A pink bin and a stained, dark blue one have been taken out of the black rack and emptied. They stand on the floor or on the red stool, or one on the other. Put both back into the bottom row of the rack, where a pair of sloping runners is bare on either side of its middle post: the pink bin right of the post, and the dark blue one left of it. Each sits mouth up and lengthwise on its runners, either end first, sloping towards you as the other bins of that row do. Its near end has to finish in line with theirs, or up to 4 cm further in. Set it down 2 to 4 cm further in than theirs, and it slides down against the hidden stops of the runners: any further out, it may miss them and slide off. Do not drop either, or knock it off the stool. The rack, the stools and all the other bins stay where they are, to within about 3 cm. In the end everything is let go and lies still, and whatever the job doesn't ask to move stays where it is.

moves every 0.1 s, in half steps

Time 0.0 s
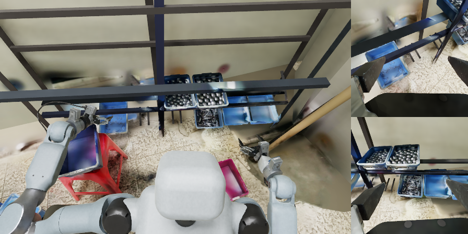C556 R593736385478524594597502522102e599747229 L404738423536557574590499456102e369698277

R502528491499490494500
R503558482497482488500
R514578478492482487500e540444472
R511576478494480488500e540448480
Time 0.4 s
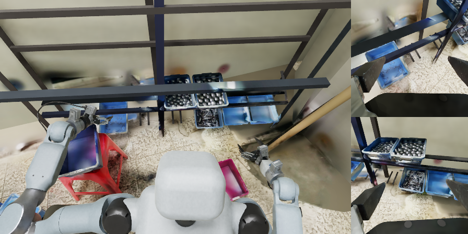C556 R593746382468527591594494534102e604741225 L404738423536557574590499456102e369698277

R508578476492480487500
R509574477492482487500
R509572477494480488500
R511574475493478485500
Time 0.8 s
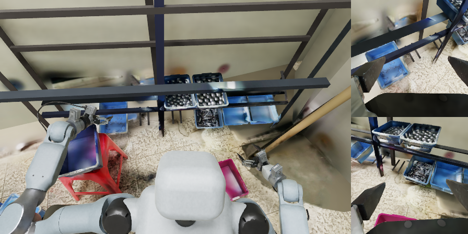C556 R594760377458534584586486549102e610735225 L404738423536557574590499456102e369698277

R511568478494482488500
R509566477494482488500
R507572473493478485500
R509562477494482488500
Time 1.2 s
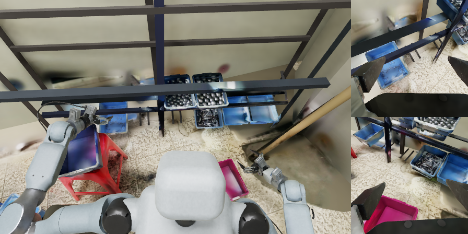C556 R595773372450542576576480562102e616731227 L404738423536557574590499456102e369698277

R509562477494482488500
R507568473495476484500
R508558479495482486500
R510556480495482486500
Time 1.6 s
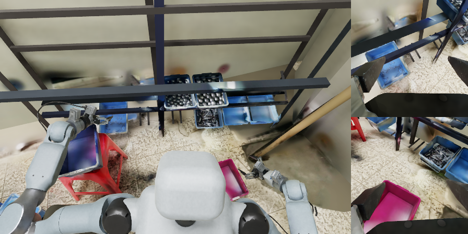C556 R596785367444550566564474573102e621728231 L404738423536557574590499456102e369698277

R507562473495476484500
R510550480494482488500
R509552477494482488500
R509562472494476481500
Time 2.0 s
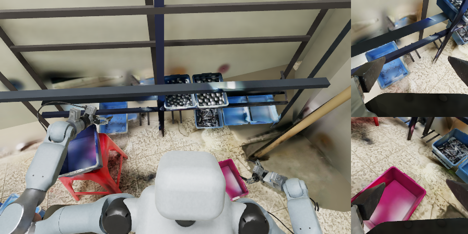C556 R597796362440558555548471583102e626726236 L404738423536557574590499456102e369698277

R508548479495482486500
R507546478495482486500
R510558470493476482500
R507542478495482489500
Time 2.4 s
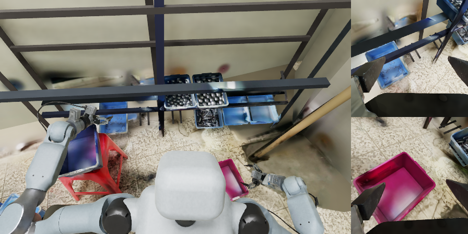C556 R599806357440567544532470590102e630723241 L404738423536557574590499456102e369698277

R508542479497482488500
R509558467494476481500
R505538479495484486500
R505536479497482488500
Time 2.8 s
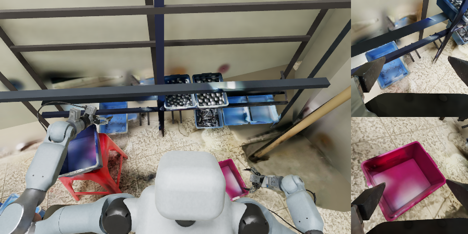C556 R600815352442574533515470594102e633722245 L404738423536557574590499456102e369698277

R511550468494474481500
R513558462494472478500
R510554463494472478500
R504530478497484488500
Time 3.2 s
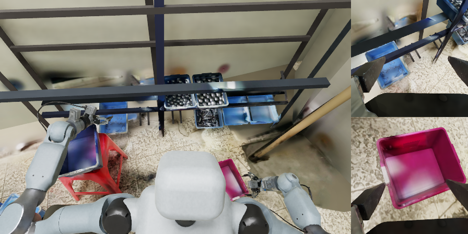C556 R602826344449584520493473596102e635722250 L404738423536557574590499456102e369698277

R504522481497486490500
R509528477498482486500
R505528476497482488500
R498516489498490493500
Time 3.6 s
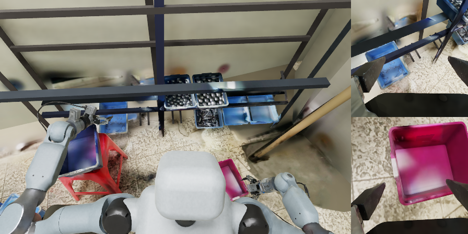C556 R604831340454588513481476595102e636721252 L404738423536557574590499456102e369698277

R502512491498492493500
R504512488499490492500
R502512487499492492500
R500510490499492494500e508488509
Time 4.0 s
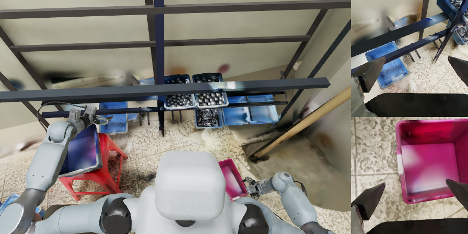C556 R605834338458591509474478594102e636721252 L404738423536557574590499456102e369698277

R500510490498492496500e509488512
R504510491499492494500
R504510491499494494500
R500506493
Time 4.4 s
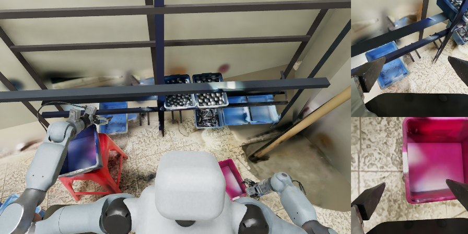C556 R606836336461592506469480593102e637720254 L404738423536557574590499456102e369698277

R498502496
hold
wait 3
R501530496498498499500
R499552492497500498500
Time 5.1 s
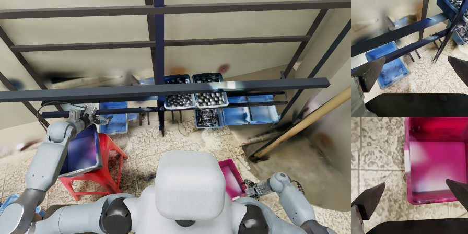C556 R606840335462593505467481593102e636722254 L404738423536557574590499456102e369698277

R495554489496502499500
R499534494
R496526499
R490528500
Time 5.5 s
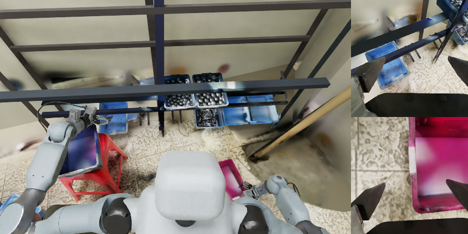C556 R605847334463593504468483593102e634727255 L404738423536557574590499456102e369698277

R487526501e496512512
R492520501e501506513
R497516500
R496516499
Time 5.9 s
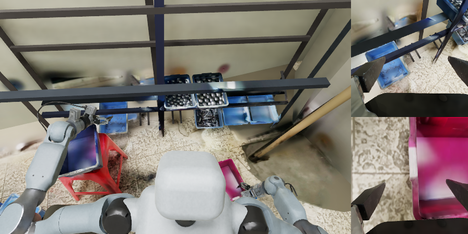C556 R603851334463593504468483593102e633730257 L404738423536557574590499456102e369698277

R492516501
R492514501
R494512501
R497508500
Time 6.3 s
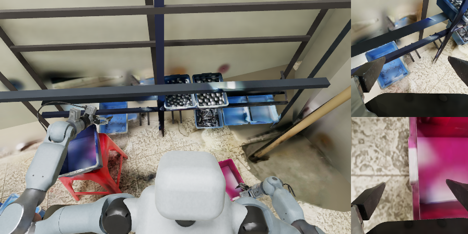C556 R602853334463593504468483593102e632731257 L404738423536557574590499456102e369698277

R499504502e504498508
Re504496508
hold
hold
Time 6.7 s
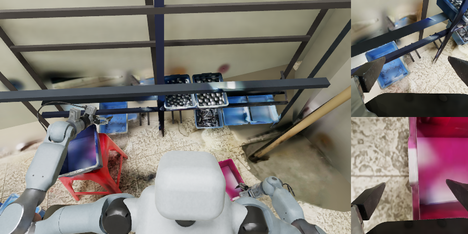C556 R602854334463593504468483593102e633731258 L404738423536557574590499456102e369698277

hold
R500500500500500500460
R500500500500500500460
R500500500500500500460
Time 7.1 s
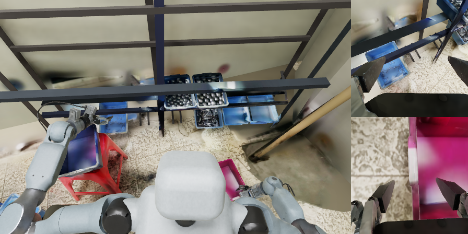C556 R602854334463593504468483593067e633731258 L404738423536557574590499456102e369698277

R500500500500500500460
R500500500500500500460
R500500500500500500460
R500500500500500500466
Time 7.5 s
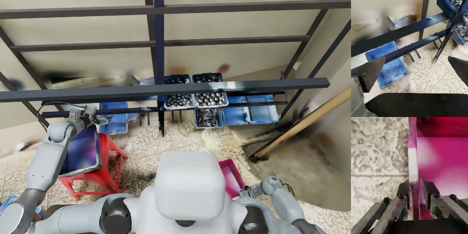C556 R602854334463593504468483593013e633731258 L404738423536557574590499456102e369698277

R500500500500500500480
R500500500498500499494
R500500500498500499494
R500500500500500500494
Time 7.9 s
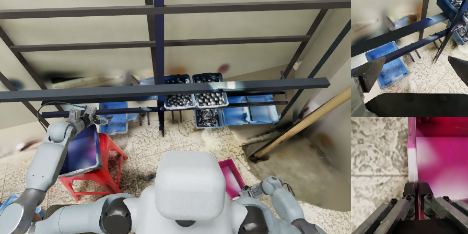C556 R602854334463593504468483593007e633730258 L404738423536557574590499456102e369698277

R496454502
R491410506
R458408534506502502494
R426430550508504503494
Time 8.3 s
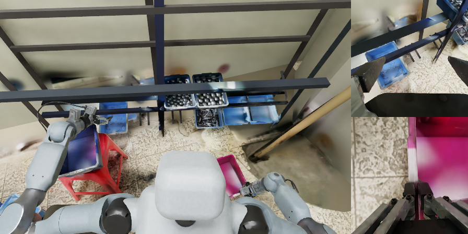C556 R598840337463593505471483594007e636724257 L404738423536557574590499456102e369698277

R417458546508504503494
R427474548508504503494
R429482542506504505494
R454488528505502504494
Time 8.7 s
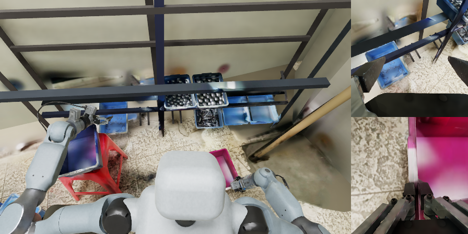C556 R585836345462592510474479594007e634729258 L404738423536557574590499456102e369698277

R456486530506502502494
R447486535504504501494
R428480544506504505494
R453486530505502504494
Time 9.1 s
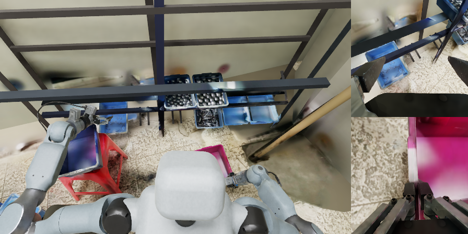C556 R575833352462591514478476594007e631735260 L404738423536557574590499456102e369698277

R457488528506504502494
R447488535504506501494
R428480541506504505494
R453484530506502502494
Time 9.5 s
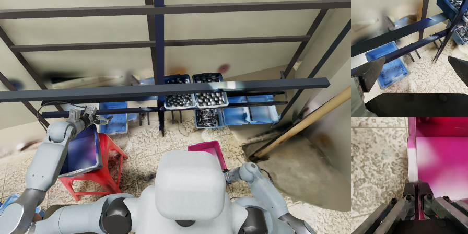C556 R566832358462591519481473594007e626742263 L404738423536557574590499456102e369698277

R457486528504502501494
R446486537504504501494
R430480545508504503494
R454486528505502504494
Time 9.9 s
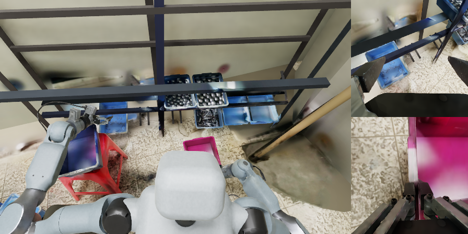C556 R557830365463590522484470594007e622748267 L404738423536557574590499456102e369698277

R455486527505502504494
R448486537504504501494
R432482542506504502494
R454484528506502502494
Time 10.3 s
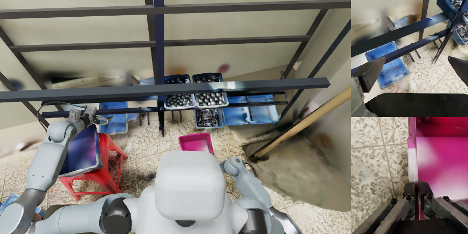C556 R547828371463589526487468594007e616753272 L404738423536557574590499456102e369698277

R455486527505502504494
R447486538506506502494
R438482541506504502494
R457488525
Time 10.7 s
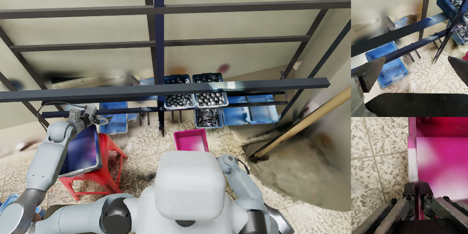C556 R538826377463588530490465593007e611758277 L404738423536557574590499456102e369698277

R466490522503502502494
R468492524504504501494
R466490522
R471490519
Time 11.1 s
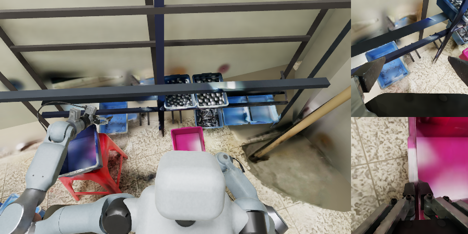C556 R532825381464588532492463593007e607761280 L404738423536557574590499456102e369698277

R480492517502502501494
R482492514
R483494510
R485494511503502500494
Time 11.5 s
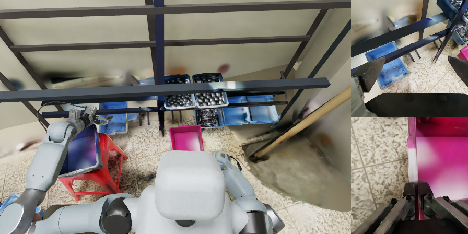C556 R529824383464588533493463593007e604762282 L404738423536557574590499456102e369698277

R485494511
R482492511
R488492509
R496494505
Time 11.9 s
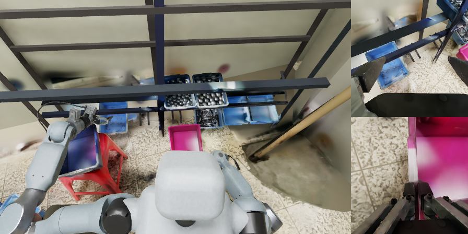C556 R527824384465587533494462592007e603763284 L404738423536557574590499456102e369698277

R498496503
R498496503
R498496503
R498496503
R496496502
R496496502
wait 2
R496498532503500502494
R495500561
R498502578504500501494
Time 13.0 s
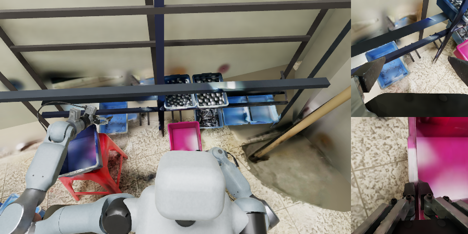C556 R526824392464586535494461592007e600764289 L404738423536557574590499456102e369698277

R500502547
R497504545
R493506560503500500494
R494502575506500499494
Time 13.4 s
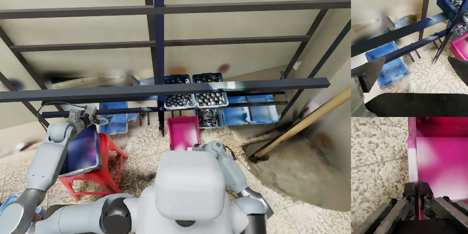C556 R525824403464586536494459591007e596764297 L404738423536557574590499456102e369698277

R501504546
R500506544
R495508561502498501494
R493506577504498501494
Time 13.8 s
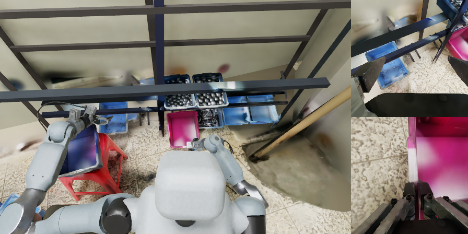C556 R524825415463585538493457590007e592763305 L404738423536557574590499456102e369698277

R498506546
R498508543503500500494
R495510558
R494506575504498501494
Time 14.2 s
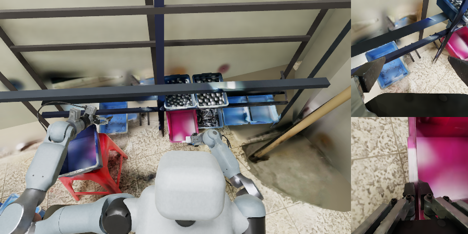C556 R523826426463584539492455589007e588762314 L404738423536557574590499456102e369698277

R496508576e483476560
R498512573504500501494e483472560
R498512570
R495514568506500499494
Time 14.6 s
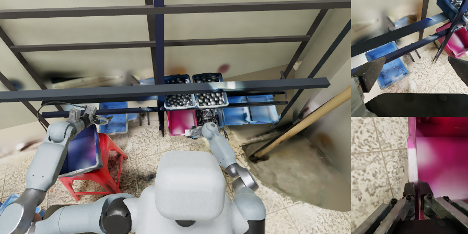C556 R522828441462583542492452587007e583757326 L404738423536557574590499456102e369698277

R492514571507498500494
R495516564504498501494
R499518559504500501494e477464552
R498516550e480464547
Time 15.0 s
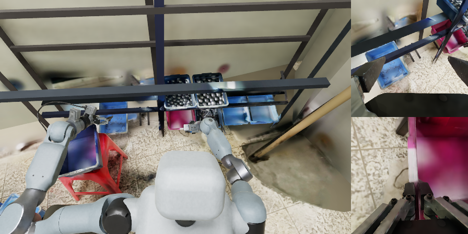C556 R520831454461580545491448585007e577751335 L404738423536557574590499456102e369698277

R499516542504500498494
R497512535
R499510522
R499512514
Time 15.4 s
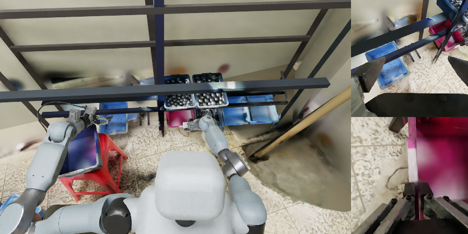C556 R519833460461580546491447584007e572746341 L404738423536557574590499456102e369698277

R497514510
R494514508e492484514
R497512508e494484515
R500512510503498500494
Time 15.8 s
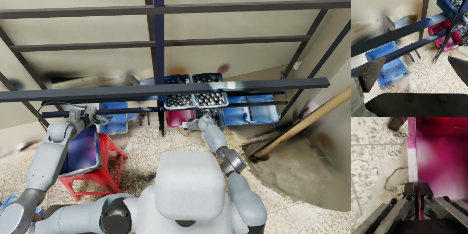C556 R518836462461579547491446584007e569743344 L404738423536557574590499456102e369698277

R497512508
R495512506
R499506504
hold
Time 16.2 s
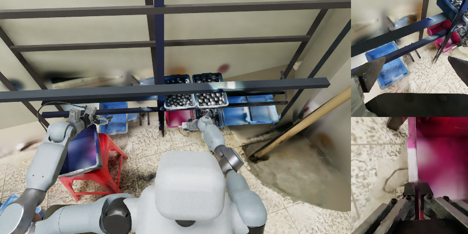C556 R518837462460579547491446584007e566742346 L404738423536557574590499456102e369698277

hold
hold
R500498503501500498540
R500498503501500498540
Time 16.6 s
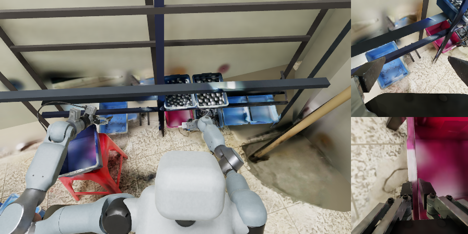C556 R517837463461579547490446583023e566742346 L404738423536557574590499456102e369698277

R500500500500500500535
R502504497500500500516
R502504497500502500505
R502504497
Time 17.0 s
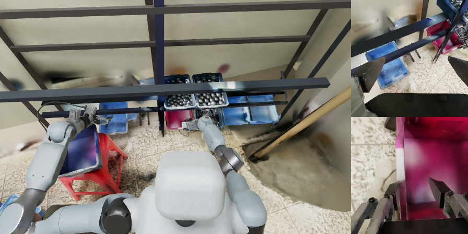C556 R517836463461579548491445583047e567742346 L404738423536557574590499456102e369698276

R502506497
R502506497
R503486482 L499494472499506504500
R504464468 L497488440498512509500
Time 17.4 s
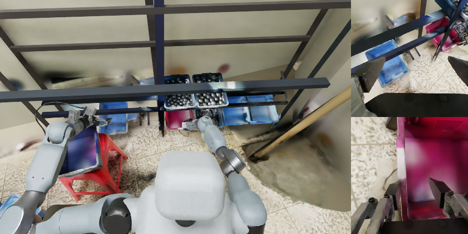C556 R519835461462579548491446583047e570744343 L404738418537559572589501454102e369700274

R498450462 L497482430498514509500
R487460473 L500484453501510506500
R489472465 L500486453500508507500
R501482448e555514466 L499488437497512510500e507494460
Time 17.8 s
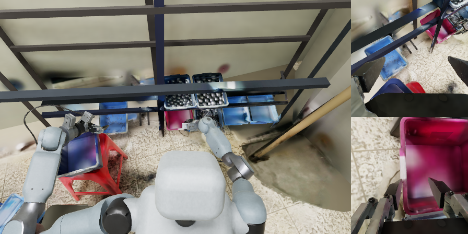C556 R518827454461579548492445583047e580749336 L403736406539562568584506446102e371705266

R505484439e561512461 L497484430497514510500e506486455
R498486456 L494490451497510508500
R491490451 L494490451496510509500
R498494442 L495490436493514512500
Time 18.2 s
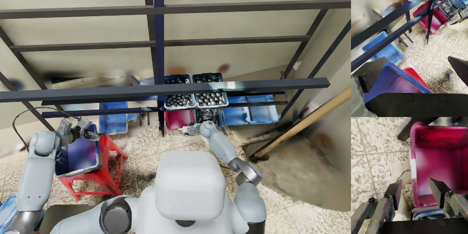C556 R519824445461578548491445583047e589751330 L402734394540567562578510439102e372703259

R503498432 L492486430493514512500
R498498452 L494490454496508509500e504478471
R497498478 L493490452493510512500e503468475
R500500493 L489496435489514519500
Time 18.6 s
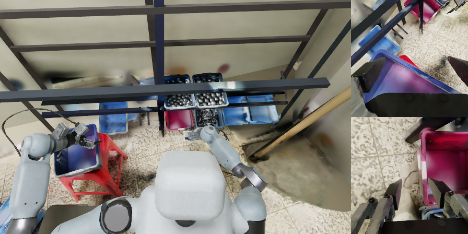C556 R519824438461578548491445583047e594753324 L400732382539574554572513431102e374700254

R502504497 L487492433490514517500
R505504496 L486494435489514519500
R504504498 L483494433487516521500e505452474
R504506498 L487494443490514517500e505446474
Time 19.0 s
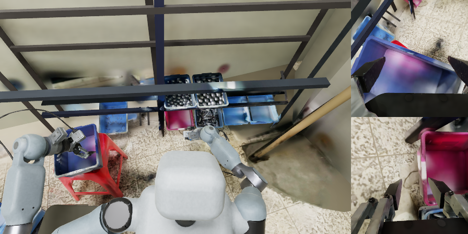C556 R519823438461578548491445583047e594753324 L397731368534583544562516423102e375695249

R504506495 L481500441489514519500
R504504495 L480502433488516523500
R502504497 L483498448491512518500
R504504498 L486498448491514518500e514450471
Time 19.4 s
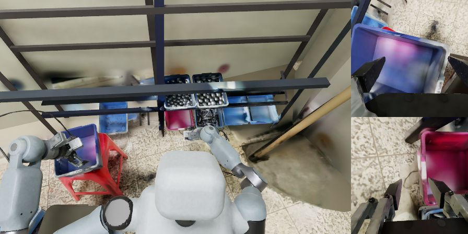C556 R519823438461578548491445583047e594753324 L393731356525590535551518416102e377689244

R504506498 L481502444490516520500e519438464
R504506495 L479502447491512518500
R504504495 L491502468495506511500
R502504497 L493500475496506509500
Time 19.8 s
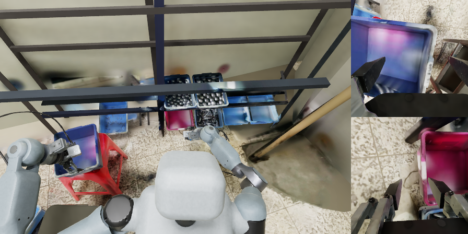C556 R518823438461578548491445583047e594753324 L390731348518594528543519411102e380681239

R504504498 L492502474496508509500
R504504498 L490500473496508509500
R504506495 L492500477497506508500
R504506495 L494502481496504505500
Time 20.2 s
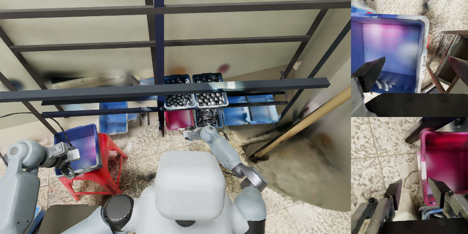C556 R518823438461578548491445583047e594753324 L388732343514596525537519409102e382677236

R504504498 L496502485496504505500
R504504498 L496500485498504506500
R505506496 L496500485498504506500
R505506496 L495500486496504505500
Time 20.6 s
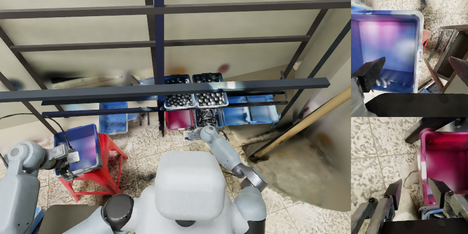C556 R518823438461578548491445583047e594753324 L387732340511597524534519408102e384675234

R504504498 L497500490
R504504498 L498500496
R505506496
R505506496
R504504498
R504504498
R505506496
R505506496
R504504498
R504504498
R505506496
R505506496
R504504498
R504504498 L504530505502502501500
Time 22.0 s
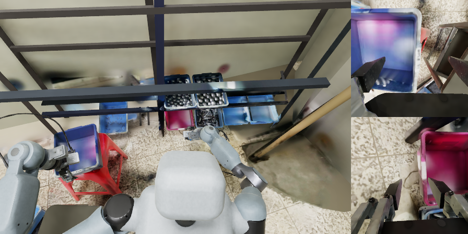C556 R518823438461578548491445583048e594753324 L386733340510597523533519407102e384674234

R505506496 L506552509503504502500
R505506496 L511558505
R504504498 L508532503e493532502
R504504498 L506526505501504498500e492536504
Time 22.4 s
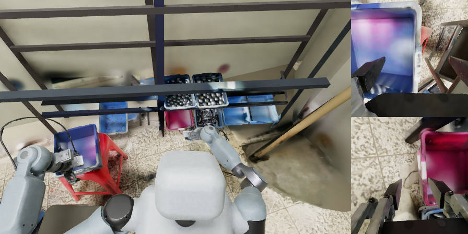C556 R518823438461578548491445583047e594753324 L387741341509597524531520407102e384676234

R505506496 L507528510
R505506496 L505530506
R504504498 L506524505
R504504498 L506518505502502501500e496518502
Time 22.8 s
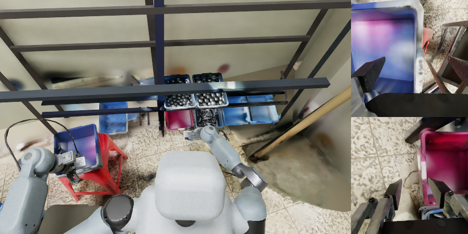C556 R518823438461578548491445583048e594753324 L388746342510596524530520407102e383679234

R505506496 L504516505e496522502
R505506496 L506516505
R504504498 L505516504
R504504498 L504516505500502500500
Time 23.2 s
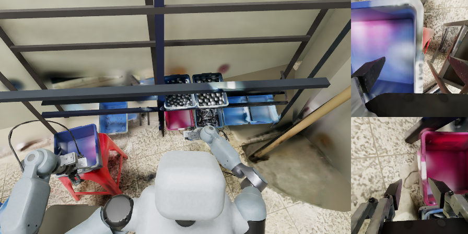C556 R518823438461578548491445583048e594753324 L388749343510596525529521407102e383681234

R505506496 L502510504
R504506495 L503506502
R504504498
R504504498
R504506495
R504506495
R504504498
R504504498
R504506498
R504506498
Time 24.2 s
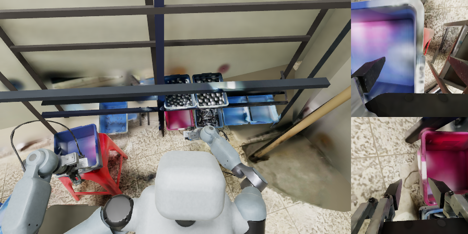C556 R519824438461578548491445583048e594753324 L389750343510596525529521406102e383681234

R504504498
R502504497
R502504497
R502504497
R502504497
R502502497
R502502497
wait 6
L500500500500500500460
L500500500500500500460
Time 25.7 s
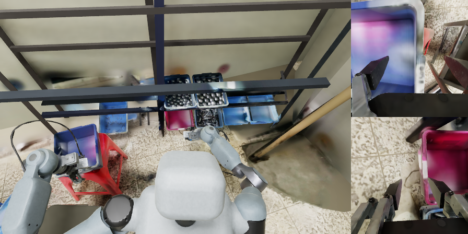C556 R519824437461579548491445583048e594753324 L389750343510596525529521407082e383681234

L500500500500500500460
L500500500500500500460
L500500500500500500460
L500500500500500500460
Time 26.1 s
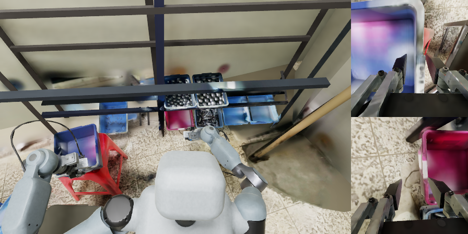C556 R519824437461579548491445583048e594753324 L389750343510596525529521407025e383681234

L500500500500500500468
L500500500500500500482
hold
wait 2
L504454501503502500496
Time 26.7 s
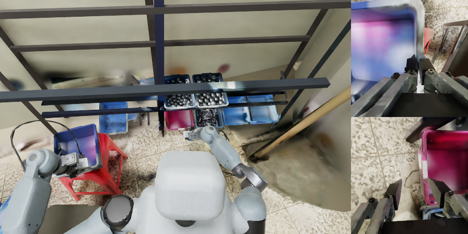C556 R519824437461579548491445583048e594753324 L389749343511596524528520406005e383681234

L510408503
L539402518515510503496
L569422524522516504496
L583456516520518503496
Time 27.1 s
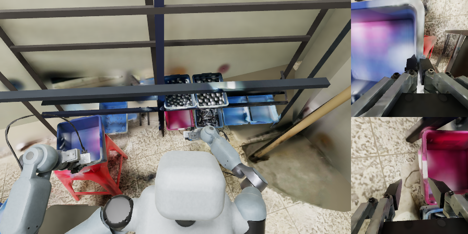C556 R519824437461579548491445583048e594753324 L399733345512594532521529407005e383683234

L574474514519516501496e513498482
L569482514517516500496e513494482
L541490505509510502496
L542504506504508501496
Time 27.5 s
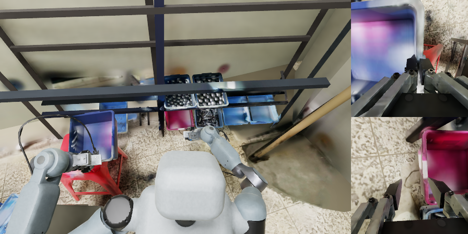C556 R519824437461579548491445583048e594753324 L412731348516591539513537408005e384684232

L555510513506508499496
L572516513505512496496
L545512506502508497496
L541520505500504497496
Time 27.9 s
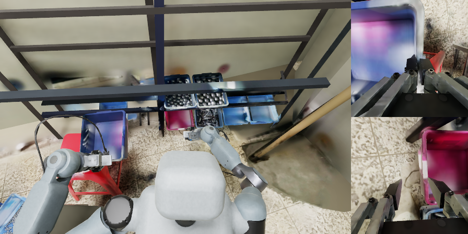C556 R519824437461579548491445583048e594753324 L422734350520590540509539408005e382684235

L549530511498504496496
L563542509494508495496
L539528504495504496496
L535530503495502496496
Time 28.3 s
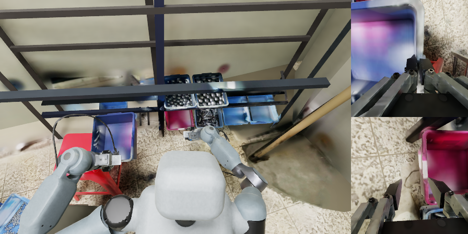C556 R519824437461579548491445583048e594753324 L432740352523590537507536407005e378684242

L543540509494502495496e475514551
L555552506489504495496e469518566
L536530504494502495496
L532532504494502495496
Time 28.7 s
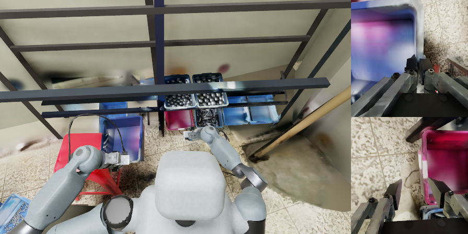C556 R519824437461579548491445583048e594753324 L441748353527591532507531405005e373686252

L540544510490500493496
L548556506486502492496
L526536505491502496496e487514545
L525536503491500496496e490516545
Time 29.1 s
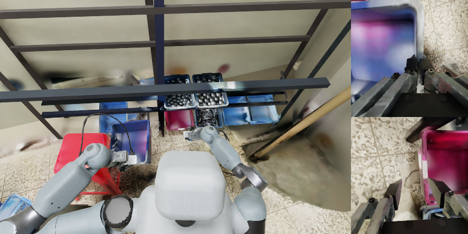C556 R519824437461579548491445583048e594753324 L449757354531592524507523403005e370686264

L533546512492498494496
L543556509488500493496
L525538503491500496496
L520540507492500497496
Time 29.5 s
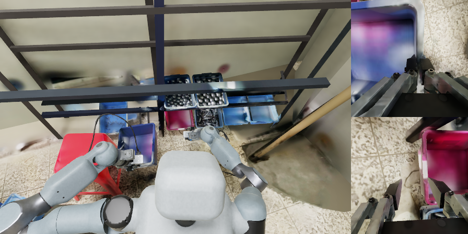C556 R519824437461579548491445583048e594753324 L456766355534592519508517402005e368687276

L527554515492500497496
L532564511490500497496
L517542507492498497496
L510544510
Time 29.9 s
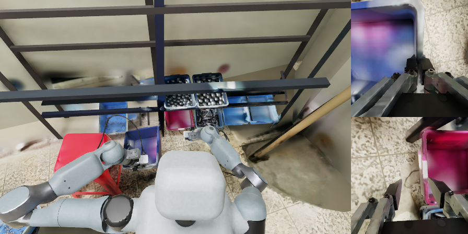C556 R519824437461579548491445583048e594753324 L461776358536592515508512401005e368688287

L513558519497500500496
L518570516
L509544512
L499546514499498502496e506490539
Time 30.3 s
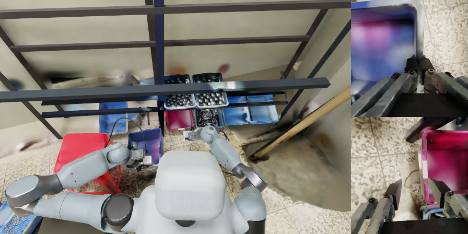C556 R519824437461579548491445583048e594753324 L464787360536592513508511401005e369690297

L498558526505498504496e509488552
L493570527505498506496
L495542516
L490542517504500505496
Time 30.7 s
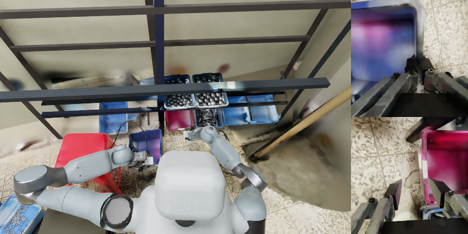C556 R519824437461579548491445583048e594753324 L463798365533593516508515401005e371689306

L483554530510500507496
L478566531513500509496e516496546
L483544517507498508496e511488535
L474538518508498509496
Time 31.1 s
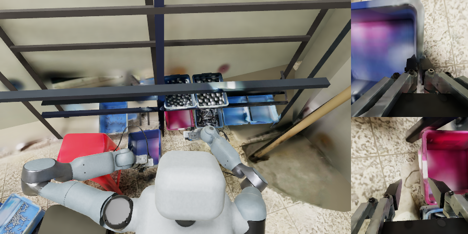C556 R519824437461579548491445583048e594753324 L460808370528593523508522403005e373689313

L467544535517500510496
L464554528515500511496
L477540515510498507496e515494533
L478528516510498507496e515488533
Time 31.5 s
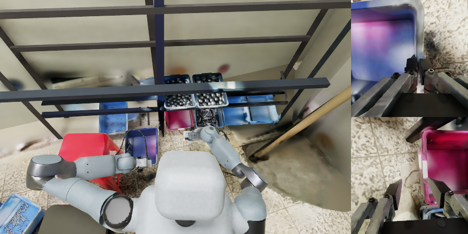C556 R519824437461579548491445583048e594753324 L455816375522592533507532405005e375690318

L476522519511500508496
L476522519510500507496
L481520513506500505496
L485516511505500504496e512490524
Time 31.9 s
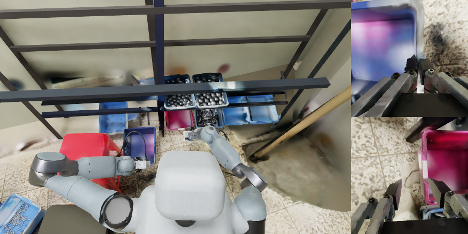C556 R519824437461579548491445583048e594753324 L451820378518591538505538408005e377690321

L487512511505500504496e514486528
L487508511506500505496
L489508512505500504496
L488510509505500504496
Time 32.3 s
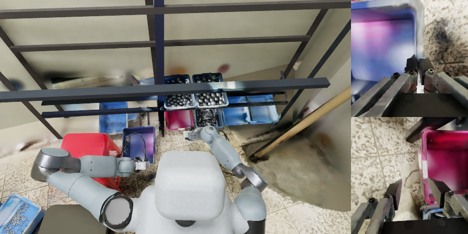C556 R519824437461579548491445583048e594753324 L449822380516590541504541409005e379688325

L488510509e512492521
L494508505e510490520
L495500506
L497496508
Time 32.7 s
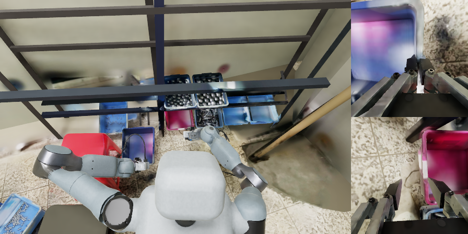C556 R519824437461579548491445583048e594753324 L448824380515590542503542409005e380688328

L498498506
L499498504
L499498504
L499498504
L499498504
L499498504
L499498504
L499498504
hold
L498502533
L497504562503500500496
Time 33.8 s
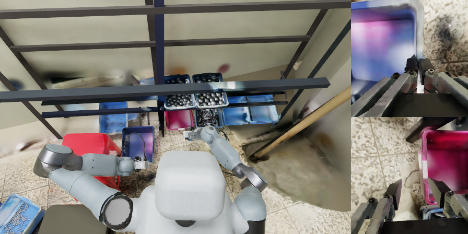C556 R519824437461579548491445583048e594753324 L447824384515589542504542409005e381687329

L495502581506500502496
L494502545
L496504542e524490532
L499508556501500498496e530490540
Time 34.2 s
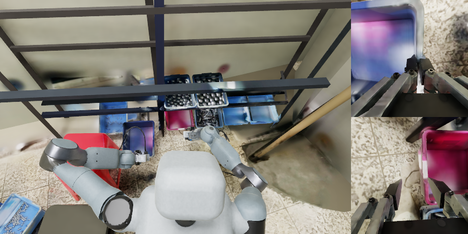C556 R519824437461579548491445583048e594753324 L447824395516589544504544410005e385687335

L494504580
L490504547
L494504548503500502496
L499510556
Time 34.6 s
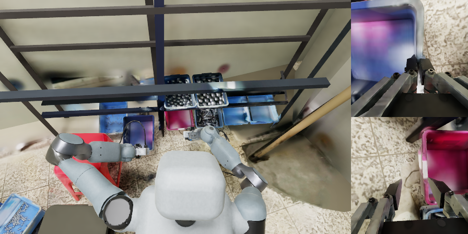C556 R519824437461579548491445583048e594753324 L446825407515588545503545411005e389687340

L497508575504500501496
L497504548
L495508544
L499512556502500501496
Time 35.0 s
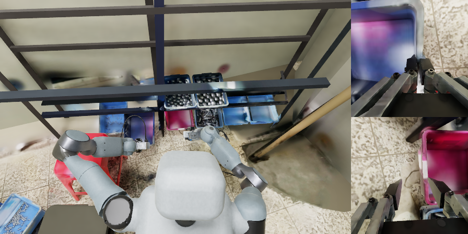C556 R519824437461579548491445583048e594753324 L446827418515587547503547412005e394688345

L497508575e540506537
L497508575504498501496e542506538
L493510574
L491512570
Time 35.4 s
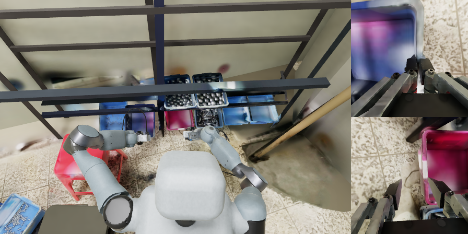C556 R519824437461579548491445583048e594753324 L446828433515586549503549413005e402690352

L492512571503500500496
L494512575
L492512568
L495512564503498502496e549518528
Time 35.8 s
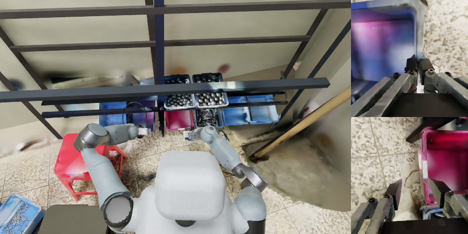C556 R519824437461579548491445583048e594753324 L446830447515585550503550413005e409695356

L496512556e548518526
L494514545
L490514535
L493510522
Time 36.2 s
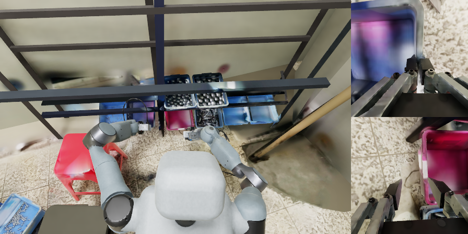C556 R519824437461579548491445583048e594753324 L445832455514585551503551414005e416699360

L501512516
L503516512e526510512
L502518507e529508511
L497516508
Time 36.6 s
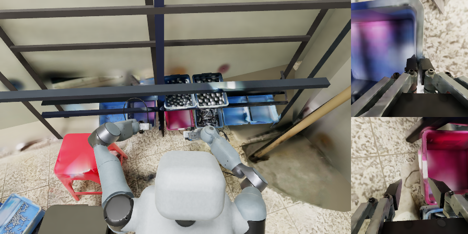C556 R519824437461579548491445583048e594753324 L446834458515585551503551414005e420701362

L494514508
L498516506
L501516506
L502510504
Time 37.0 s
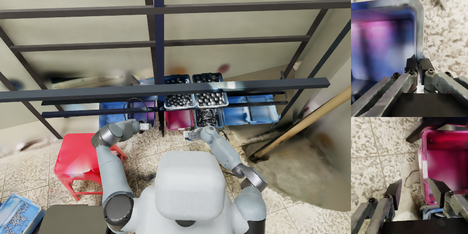C556 R519824437461579548491445583048e594753324 L445837459514585551503551414005e422703362

L502504501e511498505
Le509496504
hold
hold
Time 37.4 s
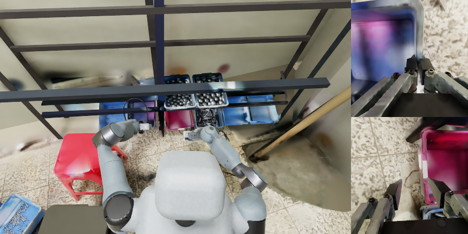C556 R519824437461579548491445583048e594753324 L445837459514585551503551414005e423703363

hold
L502500501503500500540
L502500501503500500540
L502502494498500499536
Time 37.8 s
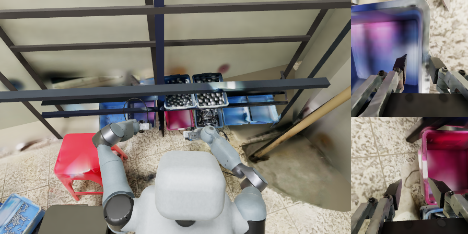C556 R519824437461579548491445583048e594753324 L445837460514584552504552415037e423703363

L500504493497500500517
L500506493497500500506
L500506493
L500506493
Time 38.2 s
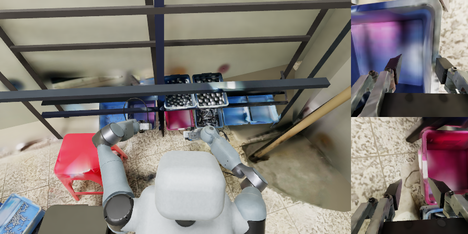C556 R519824437461579548491445583048e594753324 L445836460514584552503552415048e423702363

L499506494
L499506494
L502478477
L502450460
L508438449
L514440443
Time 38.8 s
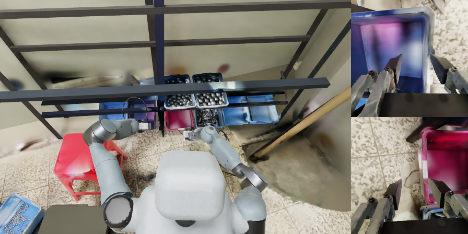C556 R519824437461579548491445583048e594753324 L445826454514584553504553415049e416691361

L521444438
L523448435
L518474456
L509496477
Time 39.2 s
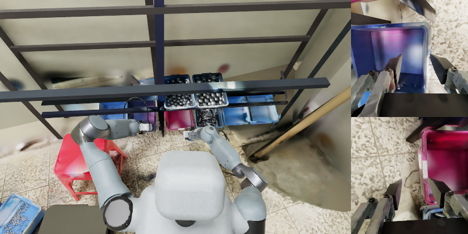C556 R519824437461579548491445583048e594753324 L449817446515584552504552415049e411681358

L499508487
L496506492
L496506492
L496506492
L499506492
L499506492
L499504494
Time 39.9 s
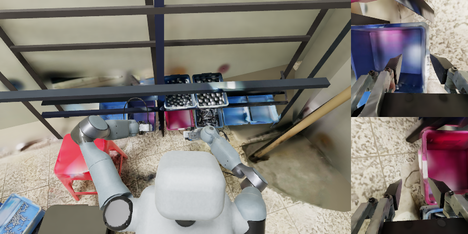C556 R519824437461579548491445583048e594753324 L449817445515584552504552415049e411681358

L498504496
L498504496
L498504496
L498504496
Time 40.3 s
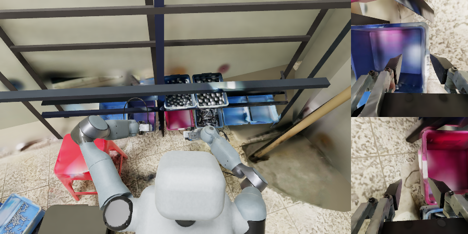C556 R519824437461579548491445583048e594753324 L449817445515584552503552415049e411681358

L498504496
L498504496
hold
hold
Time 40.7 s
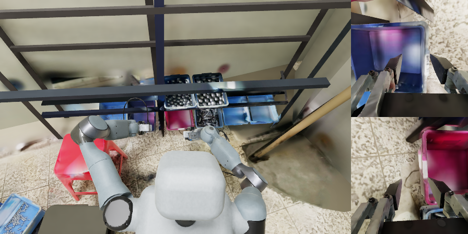C556 R519824437461579548491445583048e594753324 L448817445514584552504552414049e411681358

hold
hold
hold
hold
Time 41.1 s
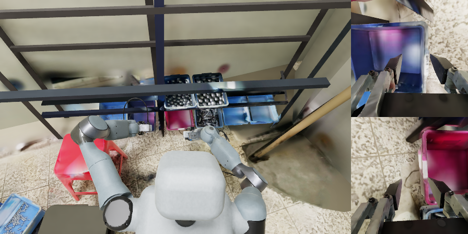C556 R519824437461579548491445583048e594753324 L448817445514585551504552414049e411681358

done
